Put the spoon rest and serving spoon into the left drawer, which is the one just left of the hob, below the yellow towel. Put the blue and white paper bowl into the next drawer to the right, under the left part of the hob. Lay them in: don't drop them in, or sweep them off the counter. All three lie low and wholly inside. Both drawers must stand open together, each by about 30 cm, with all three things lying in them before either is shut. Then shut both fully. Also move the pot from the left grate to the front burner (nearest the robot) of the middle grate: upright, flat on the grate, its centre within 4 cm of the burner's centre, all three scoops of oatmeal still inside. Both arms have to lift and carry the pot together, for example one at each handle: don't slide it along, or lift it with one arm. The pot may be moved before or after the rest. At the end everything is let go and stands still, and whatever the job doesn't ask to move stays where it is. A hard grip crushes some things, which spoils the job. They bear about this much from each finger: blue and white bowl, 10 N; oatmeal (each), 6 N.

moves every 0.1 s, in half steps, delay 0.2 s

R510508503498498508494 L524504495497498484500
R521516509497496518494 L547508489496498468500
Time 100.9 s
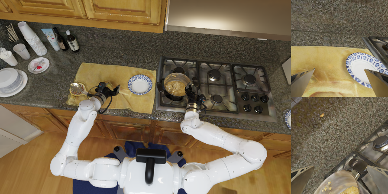C560 R584741408524512596572564474085e624705288 L448750416531542585595484473086e395751285

R535518510497498522490 L561508484496498464494e507518488
R535518510499498522492 L557508485494498464494e503510486
R533518508499496522490 L557512485494498466493
R531518508497496520493 L559516485494498464500
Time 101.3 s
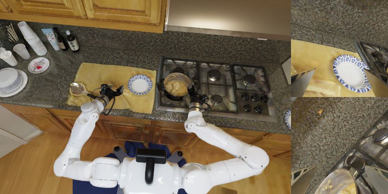C560 R588745410518516597564573476073e626709283 L459751414539536585589461476081e398757283

R531516508499496520493 L563514482494498462495
R526514506501494520495 L561512484494498462500
R524518505501492518495 L561510484494498464495
R522516505501490516500 L561512482494498464500
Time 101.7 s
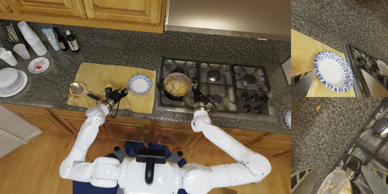C560 R592749411510520597553582478063e628713276 L470754411546528584575437480075e404765281

R520516505501488516500 L563512482496498464495
R518514505503488516500 L563512482494498462500
R516514503503488516500 L561512482494500462495
R514516501503486514500 L561510482494500462500
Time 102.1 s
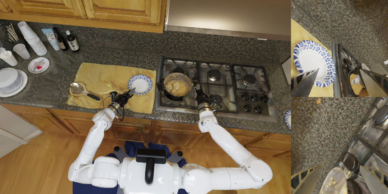C560 R594751413498519598545588484061e628716271 L482756409550518585556419484069e412773277

R516518501503486514500 L561514484494498464500
R518520501503486514500 L563512482496498464500
R516520501503486514500 L561512482494498464495
R516520503501488514500 L559514485492498466495
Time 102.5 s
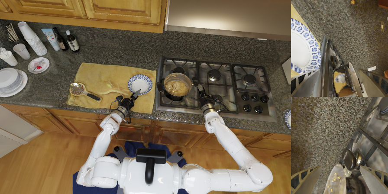C560 R595753413485515598537593492061e628717268 L494757406552507585533406487066e423780272

R514520503501486514500 L554514491492500472500
R510518503503486514500 L550516493493500478500
R512520503503488512500 L542514498493500484500
R508520502503486512500 L540512496493500488500
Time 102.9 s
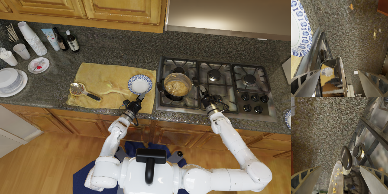C560 R597756413473510596527596497061e628717270 L504759404551500586513401492062e432785269

R510518501501488512500 L534508498493500490500
R510520503501490510500 L532508498494502492500
R506512502500494504500 L518506501
R504512502500494504500 L514506501498500496500
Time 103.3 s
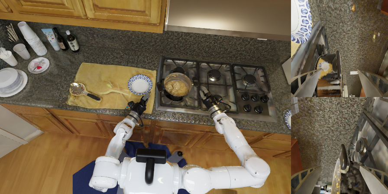C560 R598758414463505593518598502061e628716275 L512760403552500586506400496062e438786269

R502510502500492506500 L516506501498500496500
R504512502500494504500 L516506499
R504510500500496504500 L512504499498500496500
R504510500500494506500e497512512 L514504501
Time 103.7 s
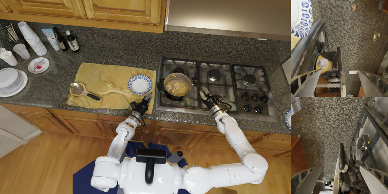C560 R599760414459503591515599503061e627716278 L514761403552500585504400498062e440787269

R504510500500494504500 L512504499498500496500
R504506504502494504500 L512504499
R502504504502494506500 L514506501496500496500
R502508502 L510506499
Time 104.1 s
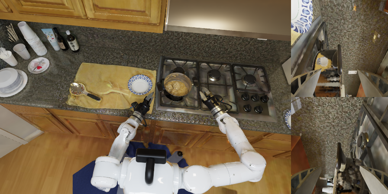C560 R599761414455501589511599505061e627718281 L516761403552499586501400499062e442787269

R502506500 L504502500
hold
hold
hold
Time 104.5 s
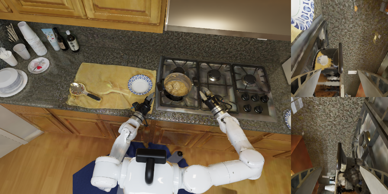C560 R600762414454500589510599505061e626718284 L518762403552500586500400500062e443788271

R491502519500500500494 L511502517500500500493
R480502537500500500494 L522502535500500500493
R474500542500498500492 L526504539500500500492
R478498539500498500495 L524506535500500500495
R484498535500500500494 L520506531500500500494
R484500531 L518504529
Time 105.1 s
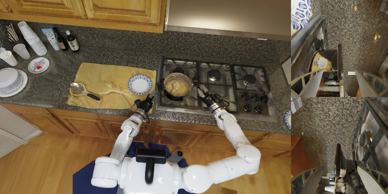C560 R596762421454500589509599505051e624718289 L522762410552500585500400500052e447788276

R486500527e493516514 L515504525
R487500525e495520510 L513502523
R493496514 L507502514
R493496512 L507502512
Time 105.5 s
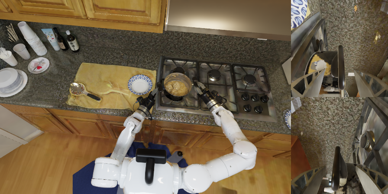C560 R593762427454500589509599505048e623720294 L525762415552500585499400500048e449788281

R493498514 L509502514
R495498512 L507502512
R495498512 L507502510
R495500512e498518502 L507502512
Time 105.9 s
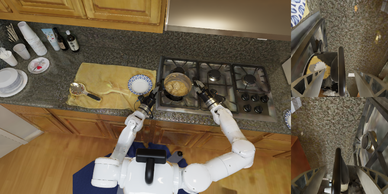C560 R592762429453500588509599505048e622722295 L527762417552500585499400500048e451788284

R495498510e500520498 L506500508
R498496508500500500488 L504502508500500500488
R501496510500500500488 L507502510500500500488
R496498508500500500460 L504500508500500502460
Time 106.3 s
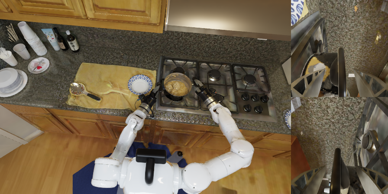C560 R591762431453500588509599505043e621723296 L528762419552500585499400500043e452788285

R496498504500500500463 L502500504500500502462
R500498502500500500478 L500496500502500500476
R500498502502500500479 L500496500502500500476
R500498502502500500479 L500496500502500500475
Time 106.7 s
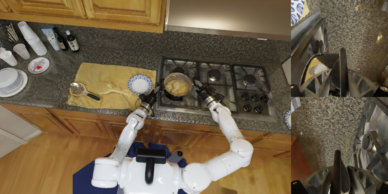C560 R590762432453500588509599504022e621724297 L528763420552501586500400501025e452788286

R500498500500500500479 L500496500
L500496500
hold
hold
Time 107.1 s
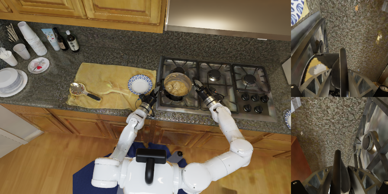C560 R590762432453500588509599504022e621724297 L528763420552500586500400500025e452788286

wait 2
R500490500 L500490500
R500482500 L500482500
R500468500 L500466500
R500452502 L500452500
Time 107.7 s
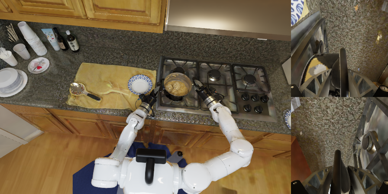C560 R591762432453502588510599503022e621723296 L528763420552501586501400501025e452788287

R498436504 L502434498
R498424506506500504490e509498479 L502420498506500494490
R498438506508500504490e505502486 L502436498506500494490
R498458504508500504490 L502456496506500496490
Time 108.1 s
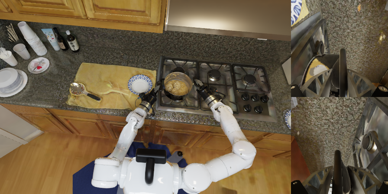C560 R591757431453504588511599501022e623722294 L528758420551504586502400503023e453787289

R498478502 L502472496
R498478502 L502472498
R498478504 L502472498
R498478504 L504472498
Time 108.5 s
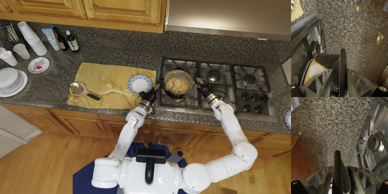C560 R591755432453503588511599502022e623722293 L528756420551503586502400502023e454787290

R498480504 L504476498
R498486502 L502482498
R498492502 L502488498
R498496500 L502494498
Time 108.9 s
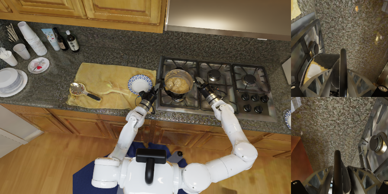C560 R591753432453501588510599504022e623722293 L528754420551501586501400501023e454787290

L502496498
L502496500
hold
hold
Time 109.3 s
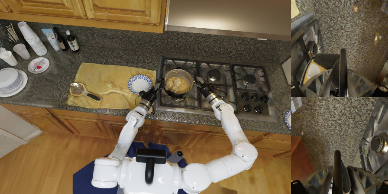C560 R591752432453500588510599505022e623722292 L528753420551501586501400501023e454787290

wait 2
R518500493500502500490 L520498499500504500490
R537498488500506500490 L538496498500506500490
R559500481498508500490 L558500497498508500490
R567502478498508500490 L566508496498510500490
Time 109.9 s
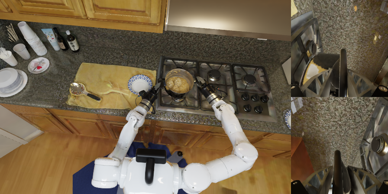C560 R594751431455500589509599505022e624722291 L531751420553500585500400500023e455787291

R571504476498510500490 L570510498498510502490
R569506476498510500490 L568512498498510502490
R569506476498510500490 L568512498496510502490
R569508476496508500490 L568514498496510502490
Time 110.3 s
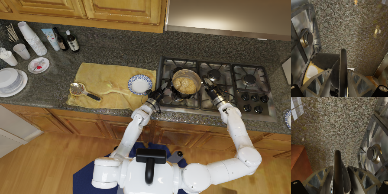C560 R608751427461500592510599504022e626721286 L544750419558500581499400500023e460785295

R569508476498508500490 L570514498498510502490
R569508476498510500490 L570514498498510502490
R569508476498510500490 L570514498496510502490
R569508476496510500490 L570514496496510502490
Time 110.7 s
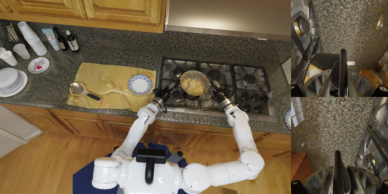C560 R621751422467501594510599502022e627720281 L557751419563500577499400501023e466783300

R569508476496510500490 L570514496498510502490
R569508474498508500490 L572514496498510504490
R569508474498508500490 L572512496496510504490
R569508476498510500490 L572514498496510502490
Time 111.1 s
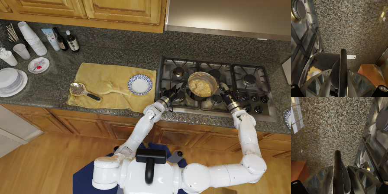C560 R636751417474502596510600501022e627720277 L572751419569501573499400502023e472780305

R567508476496510500490 L570516498498510502490
R567508474496510500490 L572516496498510502490
R567508474498510500490 L572514496496510502490e518472533
R567510476498508500490 L572516496496510502490e516470535
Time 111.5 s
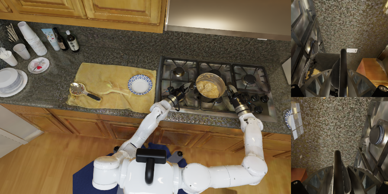C560 R648751413480503598510600499021e628720276 L584751419573501569499400502023e477776309

R563510476498508500490 L570514496498510504490
R561508478496508500490 L566516496498508504490
R553510481496508500490 L558518497498508504490
R549514483498508500490 L554522497496508502490e515470525
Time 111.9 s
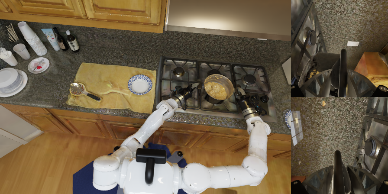C560 R661751409486504599510599498021e628720276 L597751418577502564500400503023e482770315

R535524486 L540532500496506502490e505474524
R527530488498502500490e497520510 L532538498498504504490
R512536495e496522508 L516544501
R504534498 L508542500
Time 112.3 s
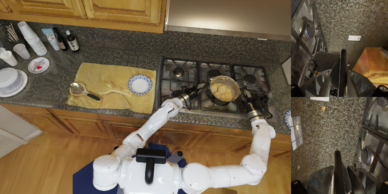C560 R669754406490504599510599497021e627722277 L606754418580502560500400504023e485765318

R498520500 L504528500
R498518500 L502528498e489496511
R500518498 L504528496e487496513
R498520500 L502528496
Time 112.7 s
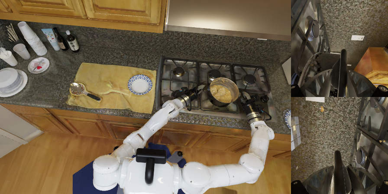C560 R670758406490504599510599497021e627724279 L607758418580502561499400505023e485764319

R498520498 L502526498
R496520500 L500526500
R496518498 L502524500
R496518498 L502524498
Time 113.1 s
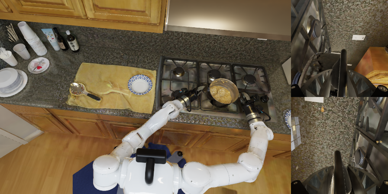C560 R670761406490504599510599497021e626726280 L607761418580503560500400504023e483764320

R498518498 L502524498e492496508
R498516498e500512496 L502522496e492496508
R496516498e500510494 L502520498
R496516498 L502518498
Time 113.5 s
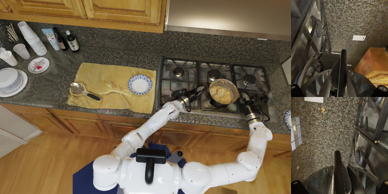C560 R670761406490503599510599498021e626727281 L607762418580502560499400504023e483764321

R496516498 L502518498
R496516498 L500520498
R496516498 L500520498
R496516498 L500518498
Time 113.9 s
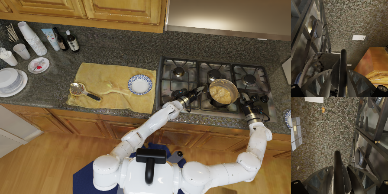C560 R670762406490503599510599498021e626728281 L607762418580502560499400504023e482764321

R496516498 L500518498
R496516498496500500540 L500520498498500504538
R496516498496500500540 L500520498498500504538
R495518490496500500532 L496520494498500504530
R507516482496502500512 L488532495496500506510
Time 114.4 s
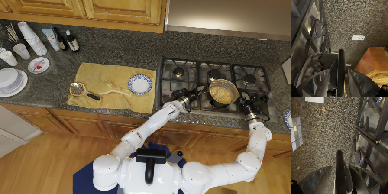C560 R669761406489502599509600499048e626728280 L607760418580500560498400503049e482764321

R512510457496498502500 L461532482498498508500
R512506435494494504500 L438530472501498510500
R514508423494494504500 L434526464503498512500e423540486
R508508423494492502500 L438522462505498512500e425532486
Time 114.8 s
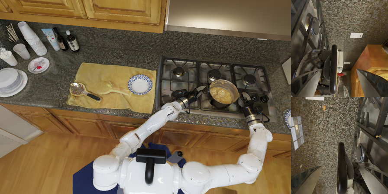C560 R669761400486502599506600499060e627726277 L602759413581501559500400501059e476768319

R484516433496492498500 L439528457505498518500
R469518444498494494500 L440538459505498522500
R449524457498496492500 L441538457506498528505
R442524467499498490500 L443546457506496534505
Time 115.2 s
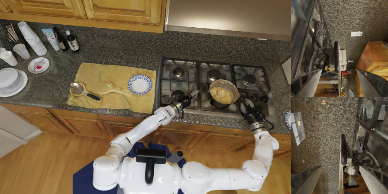C560 R665760388480501598506600500060e628722269 L591759403581504559508400495059e462773317

R434526474501496490500 L445546457508496534506
R436526476501496488500 L445550457508498534500
R438526476501496488500 L444552459508496536505
R436524476501496488500 L442548459508496538500
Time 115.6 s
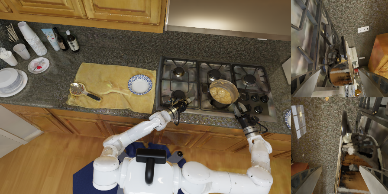C560 R652762384478499597514599504060e628717261 L582764393578516560529405488066e451774316

R436528476501496486500 L443546457508496536505
R437526478501496486500 L442544461510496535500e467500490
R437526480501496484500 L444546459508496536506e471500490
R437524480501496480500 L442546459508496536500
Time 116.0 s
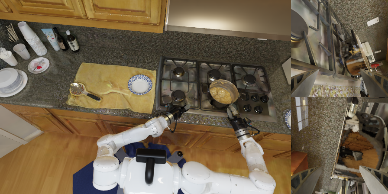C560 R639764380474497597523597509060e628714257 L572769383573528563550416480071e443772316

R437524482501494476500 L440546459508496536505
R437526482500494474500 L440546459508496536500
R437526486502494472506 L442544461510496535505
R437526486502494470506 L440546463510496535500
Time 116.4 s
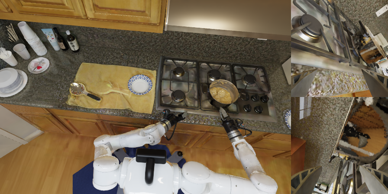C560 R625766378469498595538591514060e627712255 L563774373565539565568431474078e438771316

R437524488502492468507 L438554468510496535500
R439524488502492468500 L438558472510498535500
R439520490502494468505 L439566478510500535500
R437520490502494468500 L439568486510500533500e475508477
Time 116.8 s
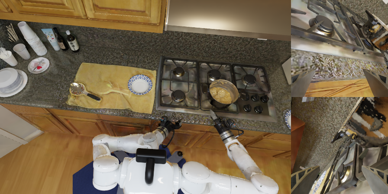C560 R611770376463502593557580521069e627710254 L553781364556546569581451468081e435770316

R437518490504492468500 L438574494510500531500e470510472
R439520490504492468500 L440578496508500530500
R439520490502494468505 L442580501508500528500
R439518490502494468505 L444580503510502527500
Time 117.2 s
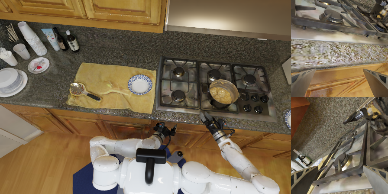C560 R596772375458508590572563528071e627709253 L545791360549550571587470461081e430770313

R443514491504494470506 L442582507510502527500
R448514493504494472500 L442578507508502526500e470502472
R453514493503494476500 L447570511507500524500e474506469
R459510492503496480500 L451566513509498521500
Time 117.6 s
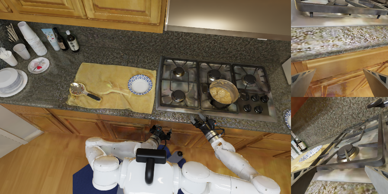C560 R584775374456515588583544534079e627708252 L538803359546552572588487454081e424769310

R466510494503496482500 L457558523511496515500
R468510494503496482500 L461556526509496512500
R474510496501498484500 L468544534510496505500
R476510495501498488500 L472536536510494503500
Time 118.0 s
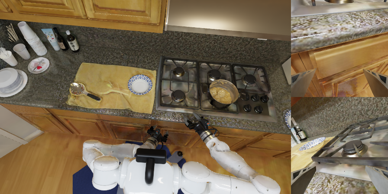C560 R574777373454520587587530539079e627708253 L534811362544550575587497451081e421769307

R488508497502500494500 L474530528506494504500
R490508497500500494505 L475526525506494504500
R490508497500500492505 L476522529506494502500
R492506496500500494500 L475524525504494504500
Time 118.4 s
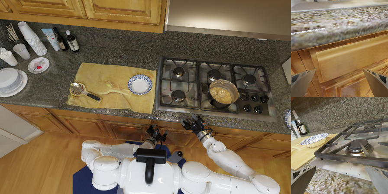C560 R570777372454522586588524541082e627708253 L534814365545545577587497450081e420769307

R494506496500502494500 L475522523506492504500e497506488
R494508496500502494500 L477520523506492502500e497508486
R492506496500500496500 L477522521504494502500
R494506496500500494500 L475520525504494504500
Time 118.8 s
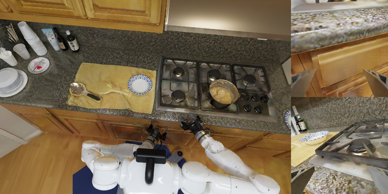C560 R568778372454523586588520542083e627709253 L534815367545543578587498451081e420769306

R494506496502500494500 L473522526504494504500
R498506498 L475518521504494504500
R502506498 L475516515502494504500
R506506498 L475516514502494504500
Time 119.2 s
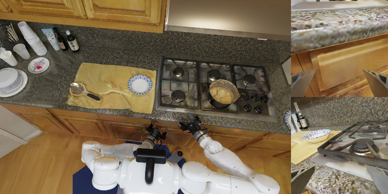C560 R566778372453523585588517544083e627709254 L534816369546540579587498451081e420769306

R506506498 L475516512502494504500
R506506498 L475516512500494506500
R506506498 L475516512500494506500
R504504498 L482510509
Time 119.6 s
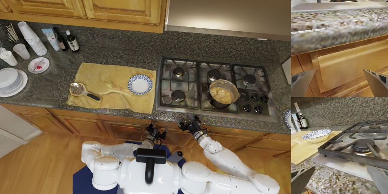C560 R566778372454523586589517543083e627709254 L533817370545540580587499451081e420769306

R504502498 L490506505
L494502502
hold
hold
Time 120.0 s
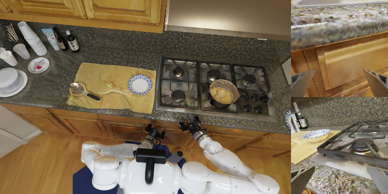C560 R567779372454524586589517543083e627709254 L531818371543541581588500453081e420769306

hold
L503500512
L505500524
L509500523
L511500515
L514500505
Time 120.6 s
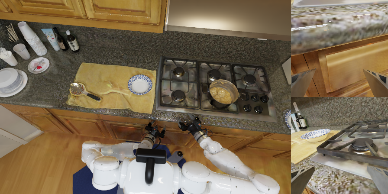C560 R567779372454524586589517543083e627709254 L532818374543541581588500453081e421769307

L516500501
L520500495
L523500489
L527498480
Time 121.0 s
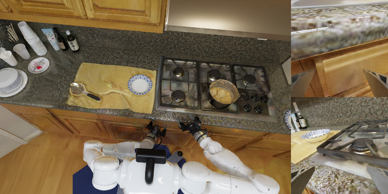C560 R567779372454524586589517543083e627709254 L533818375541541581589501454082e424771307

L530498470
L527498456494506498500
L525498446488510501500
L522496435484514501500
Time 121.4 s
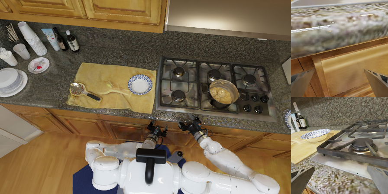C560 R567779372454524586589517543083e627709254 L534818374539541582590503456084e425771307

L522496427482516503500
L519496421480518505500
L519494419478520505500
L517494421476520505500e487498491
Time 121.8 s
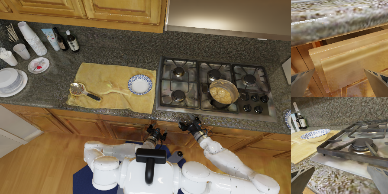C560 R567779372454524586589517543083e627709254 L532819364541552575587503451084e422770306

L518494423476520507500e492498492
L514492431478520505500
L510492437482520505500
L492482458486514503500
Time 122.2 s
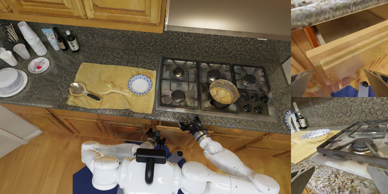C560 R567779372454524586589517543083e627709254 L531819352543566561581503441084e418768306

L479474477490510501500
L472472498
L486450501498502502500
L500428496494502502500
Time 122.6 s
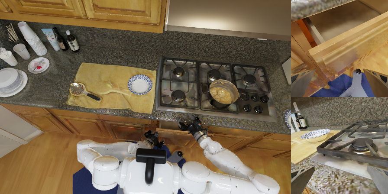C560 R567779372454524586589517543083e627709254 L526815348544571554577500436082e415764307

L508440506
L506474506e504506496
L502498498e504508492
L504498498
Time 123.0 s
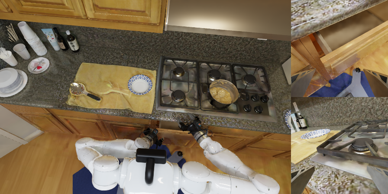C560 R567779372454524586589517543083e627709254 L526807348544572553577500436082e414763308

L504496498
L502498498
hold
hold
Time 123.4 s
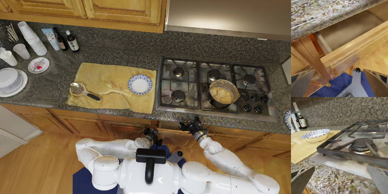C560 R567779372454524586589517543083e627709254 L526807348545572553577500436082e415764308

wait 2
L511490509496494496490
L519482521490490493490
L526482537487488491477
L527488549487486491482
L529500550487486491473
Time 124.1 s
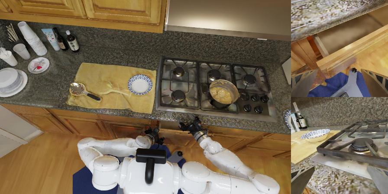C560 R567779372454524586589517543083e627709254 L530805350546574550579492440066e419765310

L529508552487486491481
L529520548485486491481
L529526548485486491490
L526540541486486493495
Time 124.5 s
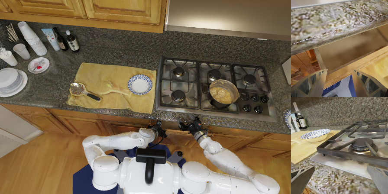C560 R567779372454524586589517543083e627709254 L538806360547575546584479449033e426767314

L526550535486488493500e524508507
L512536503488496495500e502500500
L497516480492504496500
L495502452492512494500
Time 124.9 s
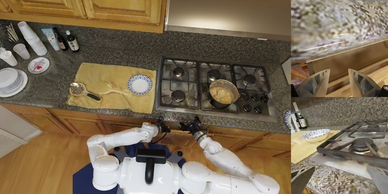C560 R567779372454524586589517543083e627709254 L542813365548577543585471456031e428768314

L494500436490516493500
L496502428488520493500
L497508420486522495500
L495508420486520495500
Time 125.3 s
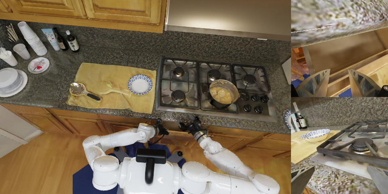C560 R567779372454524586589517543083e627709254 L541812355555576534579465450030e422766312

L493506422486518493500
L494504424486518493500
L494504426486520495500
L494504426488520495500
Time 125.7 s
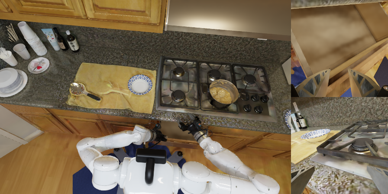C560 R567779372454524586589517543083e627709254 L540812341563576519570456443030e415764308

L494504426488518493500
L494504424486518493500
L493504422486520495500
L494502424488520495500
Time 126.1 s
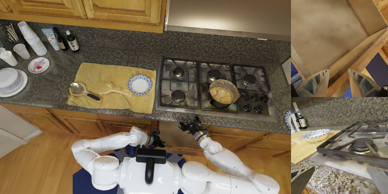C560 R567779372454524586589517543083e627709254 L538813328568573505560448439030e410761304

L494502424488520493500
L494504426486518493500
L492504426486518495500e484478501
L493504442490514497500e486478509
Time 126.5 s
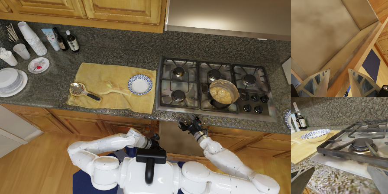C560 R567779372454524586589517543083e627709254 L537812315571569490549441436030e406759302

L493504456494510498500
L499492482496506498500
L500478502
L487448519e487462523
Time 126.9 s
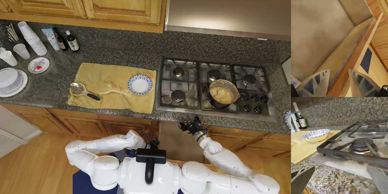C560 R567779372454524586589517543083e627709254 L536812307572567481543436436030e404755303

L472426532e473440522
L479452523
L495486510
hold
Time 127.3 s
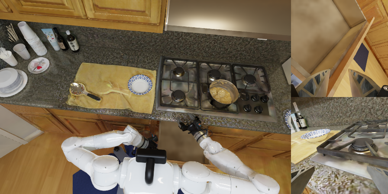C560 R567779372454524586589517543083e627709254 L533801311572567481542436436030e401749305

hold
L485490523512506501500
L471480548524510505500
L466474564530510504509
L468472562530512502509
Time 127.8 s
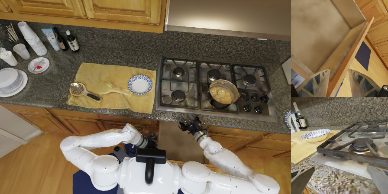C560 R567779372454524586589517543083e627709254 L530800315570570483541442429030e400746305

L465474560530512502510e482450505
L466474562530512504505e482444505
L463478558528512504508
L465478558528512504506
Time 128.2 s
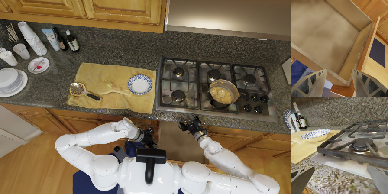C560 R567779372454524586589517543083e627709254 L523794327567574493534461415042e397738305

L462478562528512504507
L464474562528512504505
L457478561524510505506e485458489
L457478557522510505500e487458489
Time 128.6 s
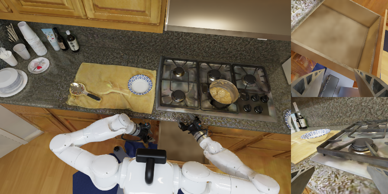C560 R567779372454524586589517543083e627709254 L515790339564576502526481405051e394731304

L449486553519510509505
L449486549517510509500
L445488551515508511500
L443490547513508511500
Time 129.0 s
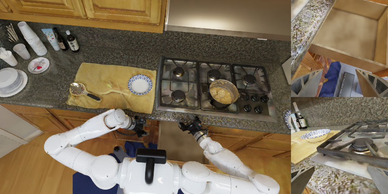C560 R567779372454524586589517543083e627709254 L506786349561579509518497402057e392725302

L441490546511508511500
L436492544509506512500
L436494542507506514500
L436496540505506514500
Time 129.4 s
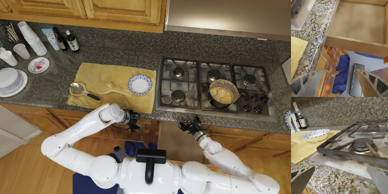C560 R567779372454524586589517543083e627709254 L494784358554583511511506401057e391722300

L438494538505506514500
L436496538505506514500
L436496538505506514500
L434496538505506514500
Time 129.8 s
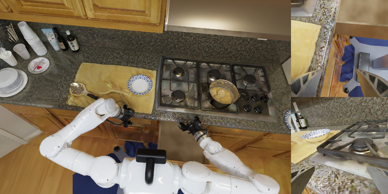C560 R567779372454524586589517543083e627709254 L480783365546588512505511401057e390719300

R474510494500498496500 L436494538505506514500
R447518487502496494500 L436494538505506514500
R429522480500494496500 L438496538505506514500
R431522480500494496500 L436496538505506514500
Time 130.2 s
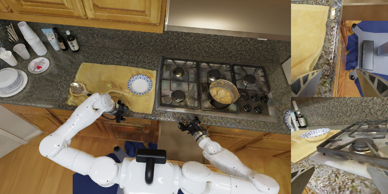C560 R563780371454524586589514543084e627710255 L467782373537592513498515401057e391718300

R433522480502492496500 L436496536505506514500
R433524480502492496500 L436496536505506514500
R433526480502494496500 L436496536505506514500
R431524478500494496500 L434494538505506514500
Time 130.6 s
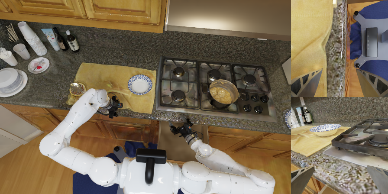C560 R548785367452525584587509548084e628717261 L452781381527595516490519402057e391717302

R431524478500494496500 L434494538505506514500
R431520480502494496500 L434496538505506514500
R431522480502494496500 L436496536505506514500e502482506
R431522480502492496500 L436496534505506514500e504482506
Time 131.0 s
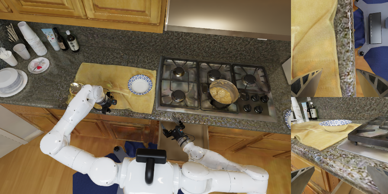C560 R535790363450526583586505551084e628725268 L439780388518597518482522404057e392715303

R431524480500494496500 L434498534505506514500
R433524482500494496500 L434498534505506514500
R433530486498496496500 L434496536505506514500
R439538492 L434496534505506514500
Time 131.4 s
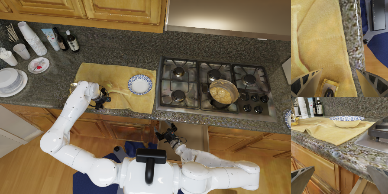C560 R524794360448527581584502554084e626734274 L428779394510597521476523406057e393713305

R444546497496502496500 L434496534505506514500
R452554503494504494500e463556554 L434496536505506514500
R458550508494504496500e463550552 L438496536505506514500e507482510
R463548512494506494500 L440496534505506514500e507482510
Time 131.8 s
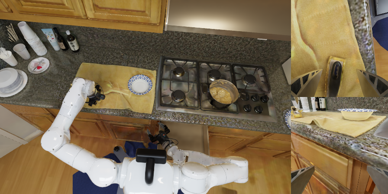C560 R514803360451532581586501552084e620745282 L415778402501597525468524408057e394712306

R471542518494508496500 L444498527503506512500
R473536520494510498500 L447500523503504510500
R484526527496514498500 L455496523505502510500
R484518527496514498500 L461498520503504510500
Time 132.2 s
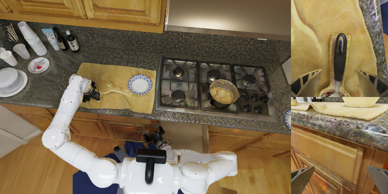C560 R509812363457537582589500546084e613754290 L404778408494596528462524411057e395710308

R488514527498514498500 L467498518502504508500
R490510527500512500500 L469498516502502506500
R493506516500508500500 L481500509e504486502
R495504514500508500500 L484500509500500502500e504484502
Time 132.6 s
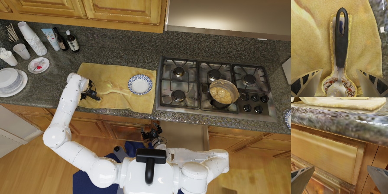C560 R506816368465539585593500538084e606760294 L397777411489595530458523412057e396710309

R495506516498508500500 L480500507500502504500
R495504514 L484500505
R497502512500506500500 L486500505502500504500
R499504514500508498500 L484500507
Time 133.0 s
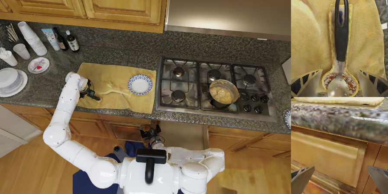C560 R505817370469540586594501533084e603763295 L394777413488594531457523413057e396708310

R497502510 L488500505
R497502512500504500500 L488500507500502502500
R499504514500506500500 L486500509
R497502510 L490500505
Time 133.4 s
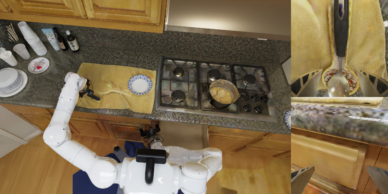C560 R505818373473541587596500529084e600765297 L392776414487594532456523413057e396708310

R498500504 L494502500e502488500
Le502488498
L496502498
hold
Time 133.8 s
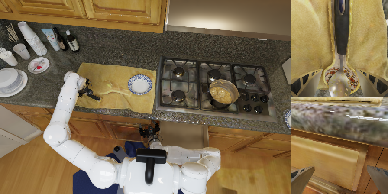C560 R505818373474540588596500528084e599766297 L391776415486594532456523413057e397707311

hold
hold
hold
hold
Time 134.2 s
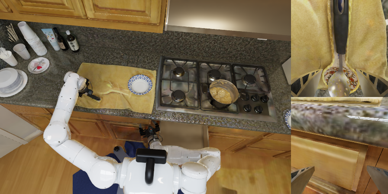C560 R505818374474540588596500528084e599766297 L391777415486594532456523413057e397707311

R503500514
R506502528
R500498528
R495496520
R484496509
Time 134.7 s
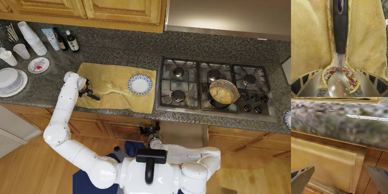C560 R506818377475541588596500527084e598765298 L391777415486594532456523413057e397707311

R482496507
R478496501
R474496498
R469494488
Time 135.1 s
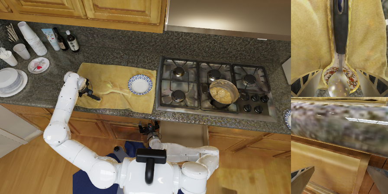C560 R504819379476541588596499527084e597766299 L391777415486594532456523413057e397707311

R465494480498496502500
R466494466494494502500
R465492454490490503500
R465492442486486503500
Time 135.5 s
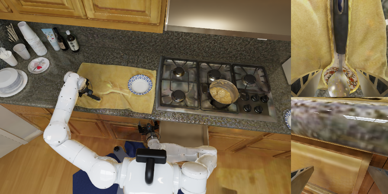C560 R504819377479542588597497524086e595767299 L391777415486594532456523413057e397707311

R464492434484484501500
R464492428482482499500
R464492426478480499500e515482509
R466492426476478499500e515478511
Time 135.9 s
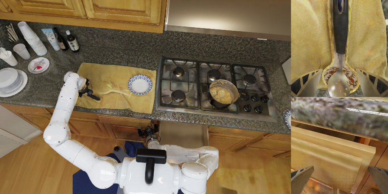C560 R503819367476554581595497531086e598765299 L391777415486594532456523413057e397707311

R468492428476478497500
R472492434480480499500
R475490443482480501500
R498480458486484501500
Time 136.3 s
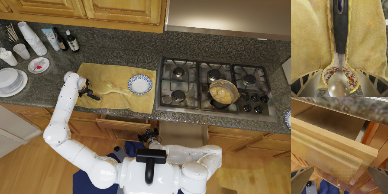C560 R502819357472565571592497539086e602761300 L391777415486594532456523413057e397707311

R514472473490488503500
R523472489496494500500
R520454503498500498500
R506430502496500498500
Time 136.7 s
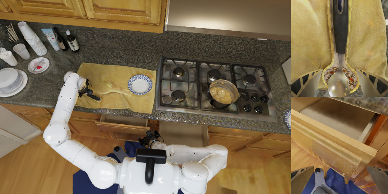C560 R504816351467571562588500547085e606757299 L391777415486594532456523413057e397707311

R498444506
R496476506e501488512
Re500492508
hold
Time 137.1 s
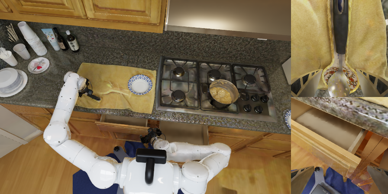C560 R505807351468572561589500546085e608754300 L391777415486594532456523413057e397707311

hold
hold
R491490511496504506488
R483480523491510511488
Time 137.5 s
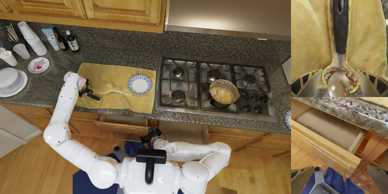C560 R505807351468573561589501546082e607753302 L391777415486594532456523413057e397707311

R478478541491512513476
R479484549491512513482
R477496551489512513473
R475502556489512513481
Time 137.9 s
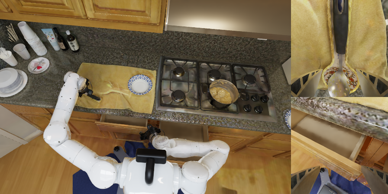C560 R501805357466575557591512539053e604754305 L391777415486594532456523413057e397707311

R475514554491512513482
R475522552491512513490e477500523
R476536541489512513495e477504519
R478544537489512511500
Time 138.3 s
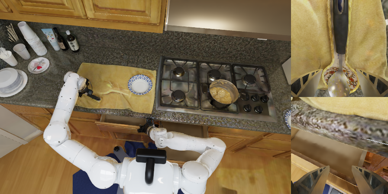C560 R497808366464576554593522530031e600755308 L391777415486594532456523413057e397707311

R486532503488504509500
R491510477492494506500
R495500454494486506500
R494500440490484509500
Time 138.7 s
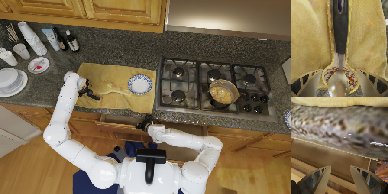C560 R493813368460577550592530526030e599755309 L391777415486594532456523413057e397707311

R494506426488482509500
R491512418486480509500
R491512418486480509500e531480480
R493512420486480507500e529478482
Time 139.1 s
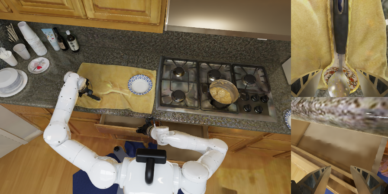C560 R492811358450576541586538535030e605753305 L391777415486594532456523413057e397707311

R496510424488480507500
R496510426488480507500
R498508426488482507500
R496508424486482509500
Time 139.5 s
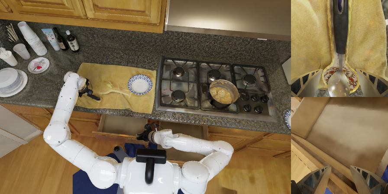C560 R490812344440575529578546543030e610750301 L391777415486594532456523413057e397707311

R495508422486480509500
R495508422488480507500
R496508424488482507500
R495508422486482509500e514484491
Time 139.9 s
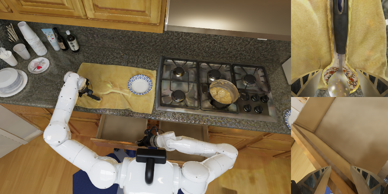C560 R488812331433572515569554549030e614747297 L391777415486594532456523413057e397707311

R496508424488480509500e512484493
R498506428488480507500
R499506444490486505500
R500506458494490502500
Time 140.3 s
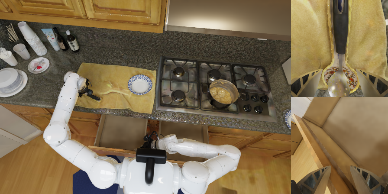C560 R487812316427568500557562553030e616745295 L391777415486594532456523413057e397707311

R501492484496494500500
R502480500
R503448518
R504424528
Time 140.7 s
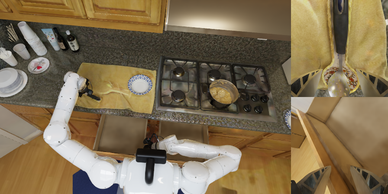C560 R487811313426567495555564553030e616744295 L391777415486594532456523413057e397707311

R501448522
R501482510
hold
hold
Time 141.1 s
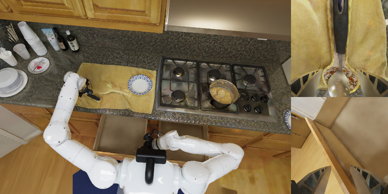C560 R487801316426567495555564554030e617741296 L391777415486594532456523413057e397707311

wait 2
R506494530512496499500
R511488557524490499500
R512484575530490498500
R512484575530490498500
R512484571530488500500
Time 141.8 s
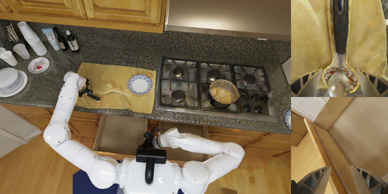C560 R489800325427568501552555565030e617739297 L391777415486594532456523413057e397707311

R512484571528488498500
R514486571528490498500e499476516
R510484576530490498500e499474518
R514488569528488496500
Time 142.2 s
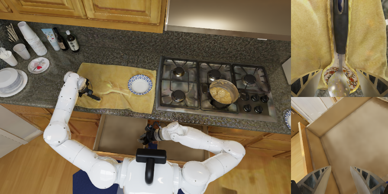C560 R491796339427568509546539579030e617736299 L391777415486594532456523413057e397707311

R512486569528488498500
R512486569528490498500
R514488569528490498500
R512486569528488498500
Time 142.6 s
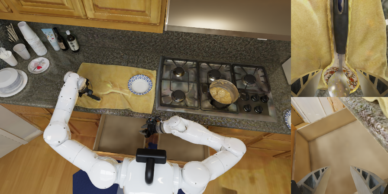C560 R494793354427566517540521589030e617733302 L391777415486594532456523413057e397707311

R514488569528488496500
R512488569528488496500
R512488569528488496500
R512488567530488492500e489478523
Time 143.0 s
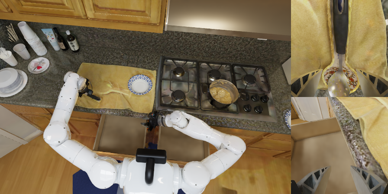C560 R497790368426563524532501595030e616730305 L391777415486594532456523413057e397707311

R512486567529488490500e487474525
R510486564529490486500
R510488562529490482500
R505486554527490480500
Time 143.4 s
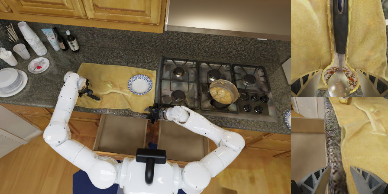C560 R500787382429562532523478595030e613727309 L391777415486594532456523413057e397707311

R505486552527492478500
R503488544525494477500
R502488538522494473500
R500488536524496471500
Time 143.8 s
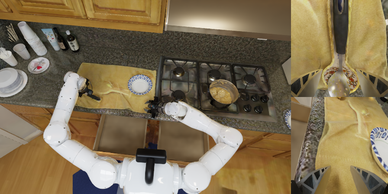C560 R501784393437566541513457589030e610723314 L391777415486594532456523413057e397707311

R498486534524496471500
R496488528522496471500
R496488528522496469500
R496490526520494471500e466460528
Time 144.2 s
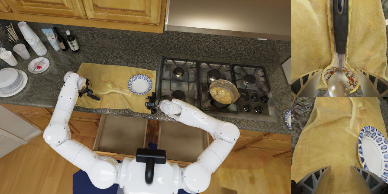C560 R502781401451570552501441581030e605717319 L391777415486594532456523413057e397707311

R495490524519494475500e465460524
R501496518511498485500
R501498514509500487500
R503498518511500483500
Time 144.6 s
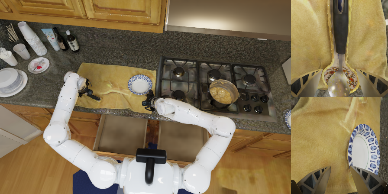C560 R502779405461570559488432573030e599711324 L391777415486594532456523413057e397707311

R497494512509498487500
R499496510507498490500
R503498512507498488500
R501500510505498490500
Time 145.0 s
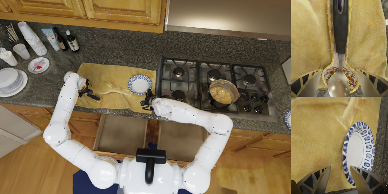C560 R502778409468569564481429567030e595708326 L391777415486594532456523413057e397707311

R501498510507500490500
R503498512509500487500
R498500506506498492500e484482505
Re492486502
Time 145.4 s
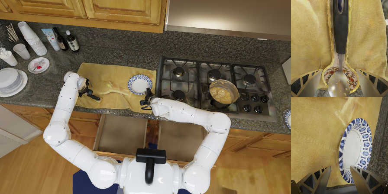C560 R503777410472568568476427564030e593706327 L391777415486594532456523413057e397707311

hold
hold
hold
hold
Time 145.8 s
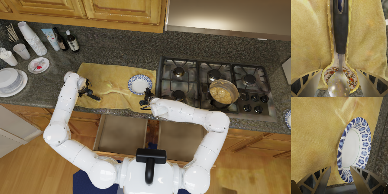C560 R503777411473568568474427563030e591705328 L391777415486594532456523413057e398707312

R495514514 L498514506496500504500
R490526527 L497528510494500504500
R490534529 L497536510492500504500
R491532525 L490534507492498504500
R493528522 L494528508494500502500
R493526518 L492526504
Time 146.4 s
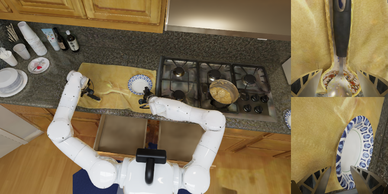C560 R501782416473568568475427563030e588707330 L391782417483595528455517413057e400707315

R495516510 L494516502
R496514508 L496514500
R495514510 L496514504
R496514508e488496505 L496512502
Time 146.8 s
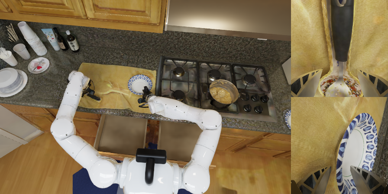C560 R499785419473568568475427563030e585709332 L390786418483595527455516412057e402708318

R496512508e488496505 L496512500
R499510510 L496512502
R498508508 L496512500e506494506
R496510506500500500487 L496510502500500502492e506494506
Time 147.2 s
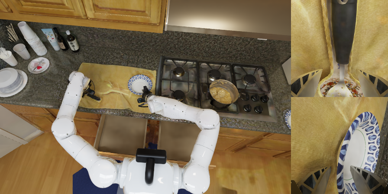C560 R499787421473568568475427563030e583709332 L390788419483595526455516412057e402708319

R496512506500500500487 L492510502498498502492
R498510504500500500482 L494508500498498502460
R500506500498500500488 L498504498500500500460
R500502500498500500495 L498502498500500500462
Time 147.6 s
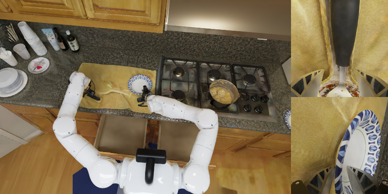C560 R498789423473568568475427563012e582710333 L389790419482595526455516412038e403708319

L500502498500500500464
L500502498500500500464
L500502498500500500464
hold
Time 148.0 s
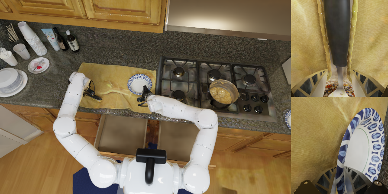C560 R498789423473568568475427564005e582710333 L389790419483595526455516412037e403708319

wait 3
R500492500 L500492500
R500484500 L500484500
R498464500 L500466502
R500452500 L500450506
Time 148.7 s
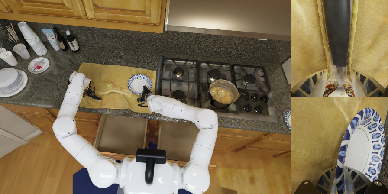C560 R498787422473569567474428564005e582708333 L389789418482595525455515412037e403707319

R500442502 L500438508
R502440504 L502432508
R502460502 L502454508
R502484502 L503480510
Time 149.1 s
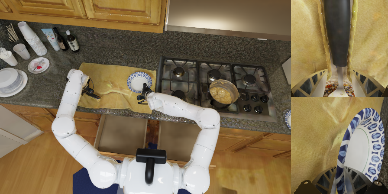C560 R498778422473569567474428564005e582705332 L388780418482595525455514412037e403705319

L500494506
L500494504
L500494504
L500494504
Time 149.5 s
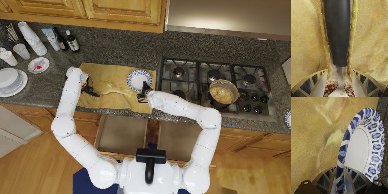C560 R498776423472568568475427563005e583703331 L389778418482595525455515412037e404704319

L500494504
L500496504
L502498502
L502498502
hold
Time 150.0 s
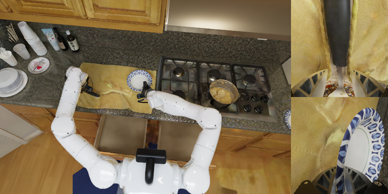C560 R498776423473568568475427564005e584703331 L389777419483595526455516412037e403704318

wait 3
R503498486500494500500 L512498491
R506498472500488500500 L523498483498496500490
R513496451502480500500 L542498467498494500490
R516494437502474500500 L556496457498492498490
R512496459500484500500 L538498472
R514494461500484500500 L539498474498498500490
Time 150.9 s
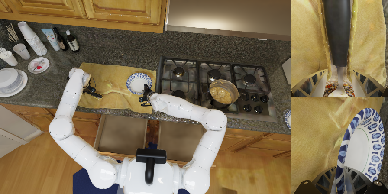C560 R500776413463568563466427559005e591702327 L395777413482595524460515410037e401703316

R511492443500474500500 L546496461498494500490e493482482
R522494433500472498500 L559496454498494500490e493478482
R522494435502474498500 L555498453496492500490
R520494433500474500500e543480453 L555502451496492500490
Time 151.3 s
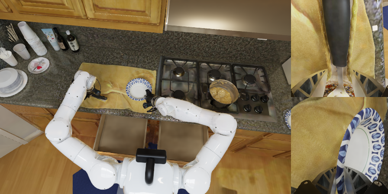C560 R502776402454569556457427554005e600699320 L405775407481595523464515408037e399701313

R518496431500474500500e541482454 L557498453498494500490
R520492435502474500500 L557498453496494500490
R518494433500472500500 L555496455496492500490e506472494
R522496435500474500500 L557496455498492500490e508466494
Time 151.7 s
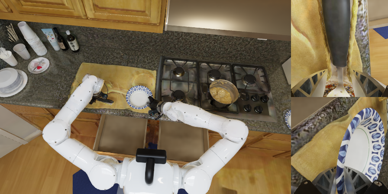C560 R505775387444569546447428544005e609697311 L416775397480596519471513405037e399699310

R524496436500476500500 L551498453498494500490
R528502436500478500500 L553500451496494500490
R533504440502482500500 L555498453496492500490
R539512442500486500500 L559496454498492500490e516464501
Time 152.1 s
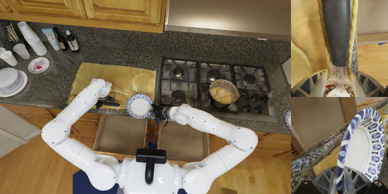C560 R509775373436569534439428533005e616699301 L427774388480597517477512403037e400693310

R541514446500488500500 L557496453498492500490e520458499
R545518451500492500500 L549498453498492502490
R547520455500496500500 L551502453498492500490
R552524459 L553506451498494500490
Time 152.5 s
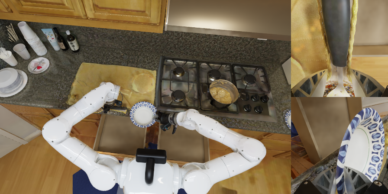C560 R517778361434569528436428527005e623704289 L439772379479597514484511402037e403688310

R552526463 L553510453498494500490e524466505
R554528465 L549520453498494500490e526464506
R554528465 L536526460498494502490
R554528467500504500500 L526538464
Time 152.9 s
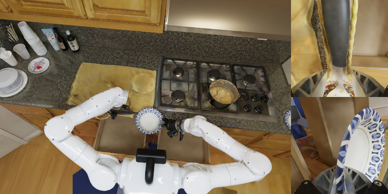C560 R528784353434570527436428527005e627712274 L451774370480597513490511401037e407684312

R554530467 L522544473
R554530467500506500500 L513550477500500500490e506502508
R554530467500506500500 L507556480e504502508
R552530465 L495558484502500502490
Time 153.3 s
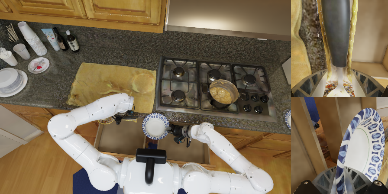C560 R541791345435570529436429528005e627723256 L456784365480597512491511401037e409684315

R554530467500504502500 L499560482
R558528471500506502500e472536428 L499558480
R558528471500506500500 L497558482500502502490
R558530471500506500500 L497558482
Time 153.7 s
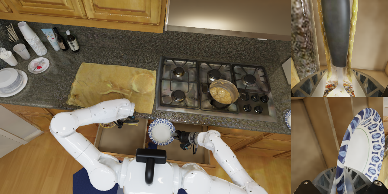C560 R550797338435570529436428529005e623730243 L457793363480597513491512401037e411684317

R556530469 L497558480e523498521
R558532471500506500500 L499558480500500502490e523502523
R558532473e484490465 L497558482
R553540479e497482486 L497560480
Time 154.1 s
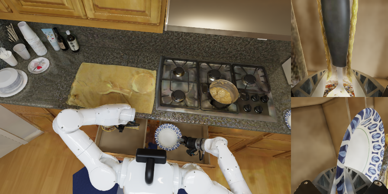C560 R562804330435570531437428530005e617734232 L457806360480597515491514401037e415686321

R551552479500498498500 L499560480500500502490e517520525
R538558492498492500500 L499558482e519520525
R528558506498492500500e531488550 L499558480500502500490
R517554513500490500500e542470568 L499556480
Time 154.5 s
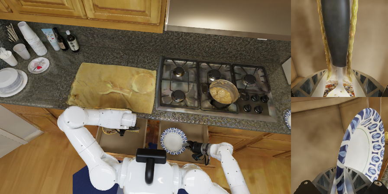C560 R570813327435570530437428529005e617733232 L458816358479596516491515402037e418689326

R510554507498488498500 L501552480e519524523
R510548507498488498500 L501546484500500502490e527514524
R509540514500490498500 L496542492
R509536510498492498500e527458581 L495538488
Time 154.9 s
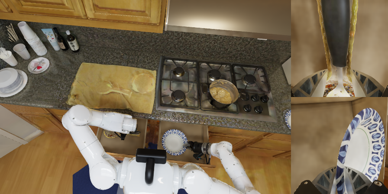C560 R572823330433569525435428524005e623729244 L459826356480596517490516402037e420695330

R506530506498492500500e523452581 L497534490
R504520498498494498500 L498520496e531488512
R506520496 L498516496e539478514
R502518502 L492516502
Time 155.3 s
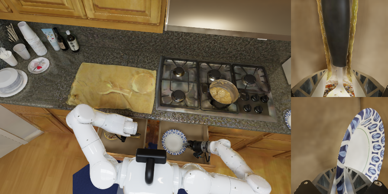C560 R573829331432570522434428522005e627724256 L459832353480597516490515402037e423698333

R502514500 L490516499
R502512500 L494514496e529488508
R502512502 L496514498e539482512
R502512498 L492512500
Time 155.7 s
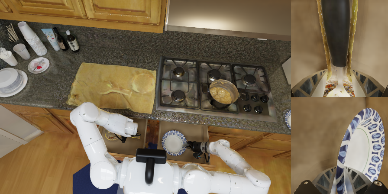C560 R573832332432570523434428522005e628721262 L459835354480597517490515402037e429696335

R502514496 L490514501
R502514498 L494516498e531494508
R502510496 L496510496e528490506
R502504498 L494504498
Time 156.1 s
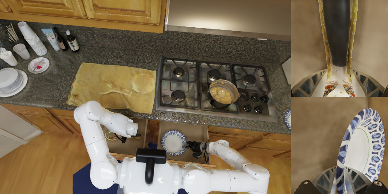C560 R573834332432570523434428522005e628719267 L459837354480596517490515402037e434695337

L494504496
L494504496
L494504496
L494504496
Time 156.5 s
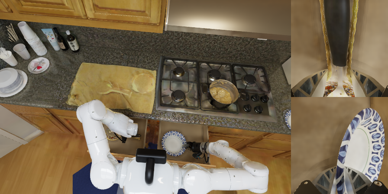C560 R573835332432570522433429522005e628718269 L459837354479596517490515402037e436694337

L494504496
L494504496
R502498500500500500525 L494502496500500500514
R502496500500500500525 L494500496500500500513
R520478495500500500515 L494484496500500500522
R537462490 L498466494500500500513e519454487
R528436500508506504500 L486448493497500490507e492428462
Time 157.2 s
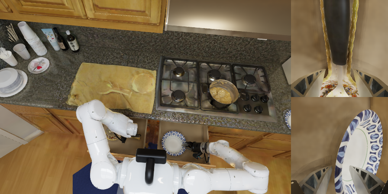C560 R575833329432571519433430522029e627721262 L458836354480596518490516402053e435691335

R514420499512506505500 L471438492495502482500
R498410492514508507500e471504408 L455436487493502476500
R489406489514508507500e471484420 L457436482490502473500
R483404481512506507500 L451434483490500473500
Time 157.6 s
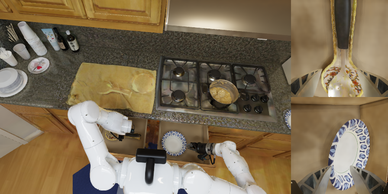C560 R578819328431567526436426520029e623728241 L455824354492598516489515402059e428679324

R485404483512506507500 L453434487492500472500e425464390
R491444490508504504500e482478463 L467464490495498484500e454486435
R498484496 L484490499
L498500496
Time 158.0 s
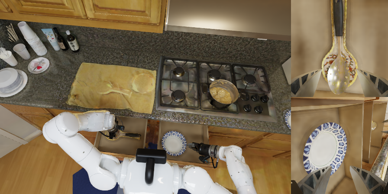C560 R575803324429561533440422517029e618725229 L447812352510599511491512401059e416670308

hold
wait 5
R505498482498498502500 L498496472493492490493
R510498463498498504500 L497490446487486481493
R515500455496500504493 L492488432485482479488
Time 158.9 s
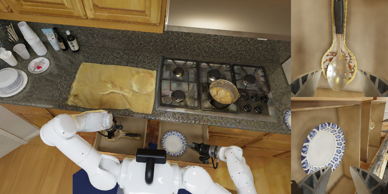C560 R575802323428561532441421516029e617723228 L447812350512599509493510401057e413670303

R515500455494502504493e498456492 L492488432485482479491
R515500455494500504492e500450498 L492488430485482479487
R515502451494498504495 L492486432485480479491
R513502455496500504494 L494486432485480479487
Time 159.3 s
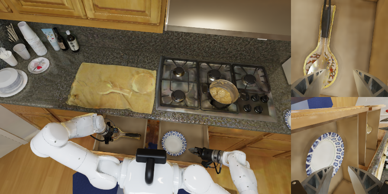C560 R577801313425559530444419518020e616717225 L446808335529596500507498400040e408669292

R516500457496502504500e498458500 L492488432485482479491
R515500455496500504494e503448510 L492488430485482477488
R513502451494498504495 L490488432485482479492
R513502453494500504495 L488488437485480481488
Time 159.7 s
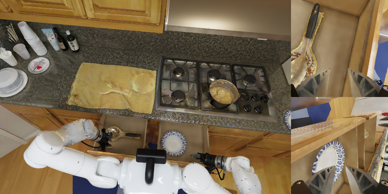C560 R579801304422556528447417519013e615710225 L446805321545589494518485403025e406668284

R515502455e501464510 L488488437485480479491
R517508455498502502500e503462514 L486490439485480479489e502498500
R515512453498500502500 L485494441487478481493e498502504
R518522461504502502500 L481506449491476484495
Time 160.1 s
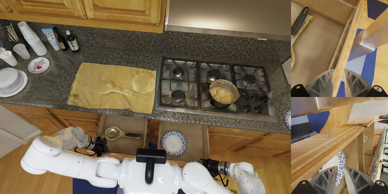C560 R582801295421555528449416519008e615705226 L444803309560580493527472408010e405668281

R518528465508504502500 L482514459495474486500
R519538475510506497492 L481526477501470490494
R515542487512508495492 L477534489504468494500
R514544495514510495500 L476544497508468498500e477532519
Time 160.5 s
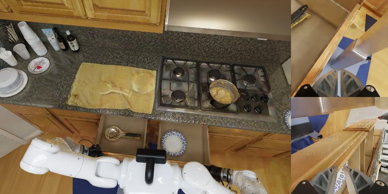C560 R585806290422553533449415515001e615704227 L442805302567574502538468414000e403671282

R514546499516510495500 L474550508512466499500e476538527
R514546501518508495500e511526511 L474554506512466501500
R514546499516508495500e513526513 L474554506512466501500
R509530512508508496500 L485532517508478502500e483536519
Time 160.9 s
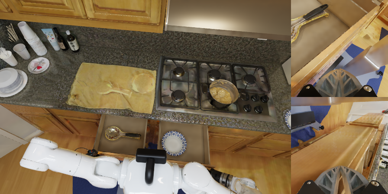C560 R588814290426551544446416507000e616708227 L437815304565572524558474422000e398678284

R506512526504508498500 L496510526506490502500e498514530
R504500536506506498500 L502500538508496502500
R504500538506506498500 L504500538508496502500
R507498556508508498500 L507498556512494503500
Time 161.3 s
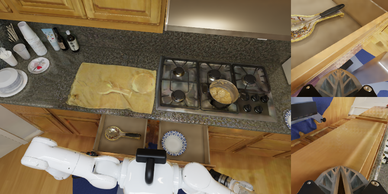C560 R589818293430551550445417507000e617712228 L436819308561571535566479428000e395684286

R508498570510512495500 L509496578518490503500e499508514
R508498576510512495500 L511494586520490503500e497512516
R508496574510512495500 L511494582518490503500
R508498574510512495500 L511496578518490503500
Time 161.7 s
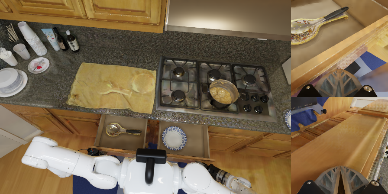C560 R591819305435550557443418507000e618714228 L436819320557569545570487430000e394686287

R508498574512512495500 L510496576518492503500
R508498574510512495500e511512519 L511494578518490503500
R508496574510512495500e513510523 L511494580518490503500
R506496574510512495500 L511492580518490503500e490526503
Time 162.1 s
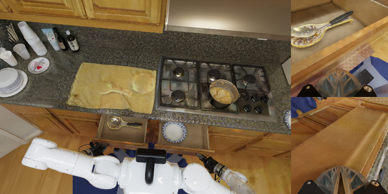C560 R593819321443548566441420507000e619717231 L438819336551564557576498434000e392690286

R506498572510512495500 L511492578518492503500e490528505
R506498572510512495500 L511492578518492503500
R506496572510510495500 L509494578518490503500
R506496572510510495500 L507492578518490503500
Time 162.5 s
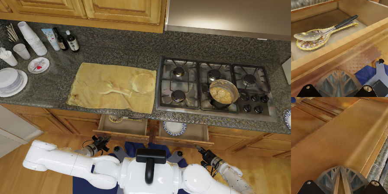C560 R594819333449546573439421507000e621720235 L440819348547559566579506439000e390695285

R506496574510512495500 L507492578518490503500
R506496570510512497500 L504492576516492503500
R506496566508510498500 L504490574516492503500e492544498
R508500560506508496500 L502490568516492503500
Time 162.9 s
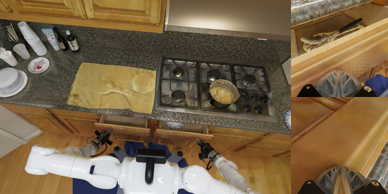C560 R595818347457542580437422507000e624723241 L441819362541552575583514445000e387704283

R507500556506508496500 L502490562514492503500
R507498548506508496500 L501492554512494503500
R506498542506506496500e513490559 L501492550512494501500
R504500538506506498500e514486563 L499492544512494501500
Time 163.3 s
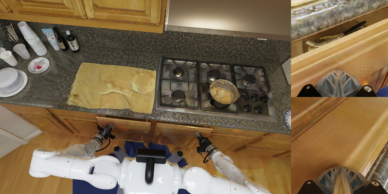C560 R597818358463540584436424508000e626724250 L442819373536546581585520451000e386714281

R502502532504504498500 L498492538510494501500
R501502518 L498492526506496502500
R501502514 L497492524
R503500518502502498500 L497494522506498502500
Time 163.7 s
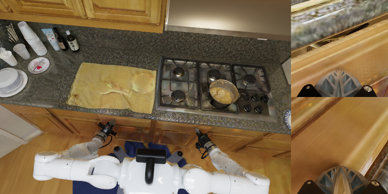C560 R597818364466537586436424508000e628721261 L443819379533542585586523455000e385721280

R503500516 L497494520506498502500
R503500512502500498500e499496520 L497494516
R505502510502502498500e499500512 L497494518504498502500
R505498512 L497494518
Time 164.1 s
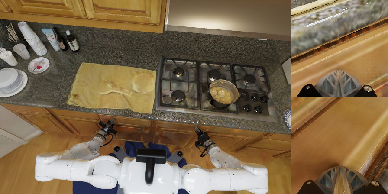C560 R597818366467537587435424508000e628719268 L443819382533541585586525455000e386723279

R505498512 L497494516
R505498512 L497494514504498502500
R505498512502502498500 L495494514
R505498512 L495494512
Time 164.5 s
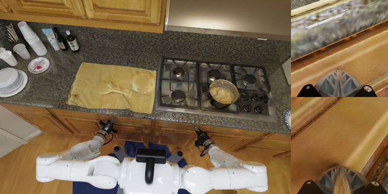C560 R597818368468537588435425508000e628719271 L444819384532539586586526457000e386725279

R505498510 L497494512502498500500
R505494510 L497494510
R505494510 L496494508
R505494510 L494494508
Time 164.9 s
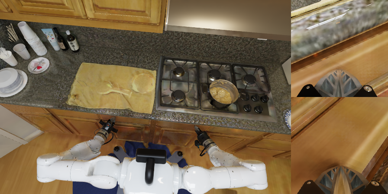C560 R597819368469537587435425508000e628719272 L444819384531539587586526457000e386726278

R505492510 L494494508
R505492510 L496494508
R505492510 L496494508
R505492510 L494494508
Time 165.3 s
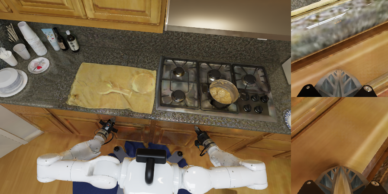C560 R597819368469537587435425508000e628719271 L444819384531539587586526457000e386726278

R505492510 L494492508
R505492510 L494492508
R504490498 L494490496
R503488486 L493490484
R502480466502504500538 L496480462502498500538
R501472448500504500538 L501476444498500500538
R509454451504508502540 L502470438498502500540
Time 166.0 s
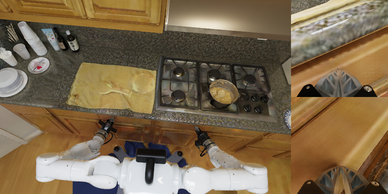C560 R596817364467538587433426507010e627720261 L441815382529537588587528459009e386721280

R509450453502506502540 L502466440498502500540
R503460454500504502540 L503470444496502498540
R504464460502502500527 L503472450498500498528
R502476470500502500511 L502482464498500500512
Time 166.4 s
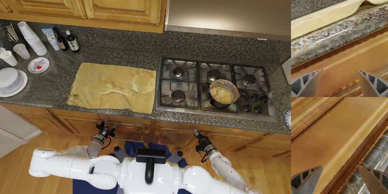C560 R596809354469536588435425508074e622723238 L441808372530537588587527459072e386709283

R503484480 L502492474e509472521
R501492490 L501496486e507484518
R504498498 L506500494
L504500498
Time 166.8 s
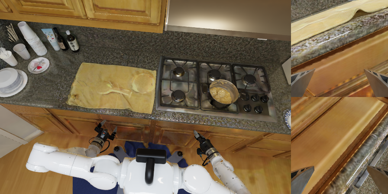C560 R596805350470536588435425508085e619721230 L440805366530538588587527459084e388702286

hold
hold
hold
hold
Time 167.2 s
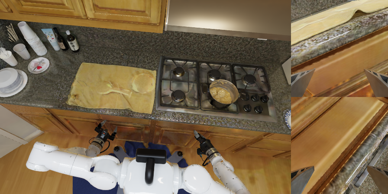C560 R596805350470536588435425508085e618721230 L441805366530538588587527459084e388702287

hold
hold
hold
hold
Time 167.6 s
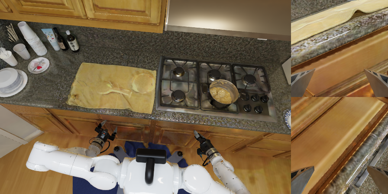C560 R596805350470536588435425508085e618721230 L441805366530538587587527458084e388702287

hold
hold
hold
hold
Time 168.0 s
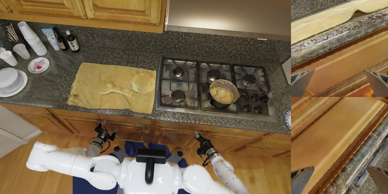C560 R596805350470536588435425508085e618721230 L441805366530538587587527458084e388702287

done
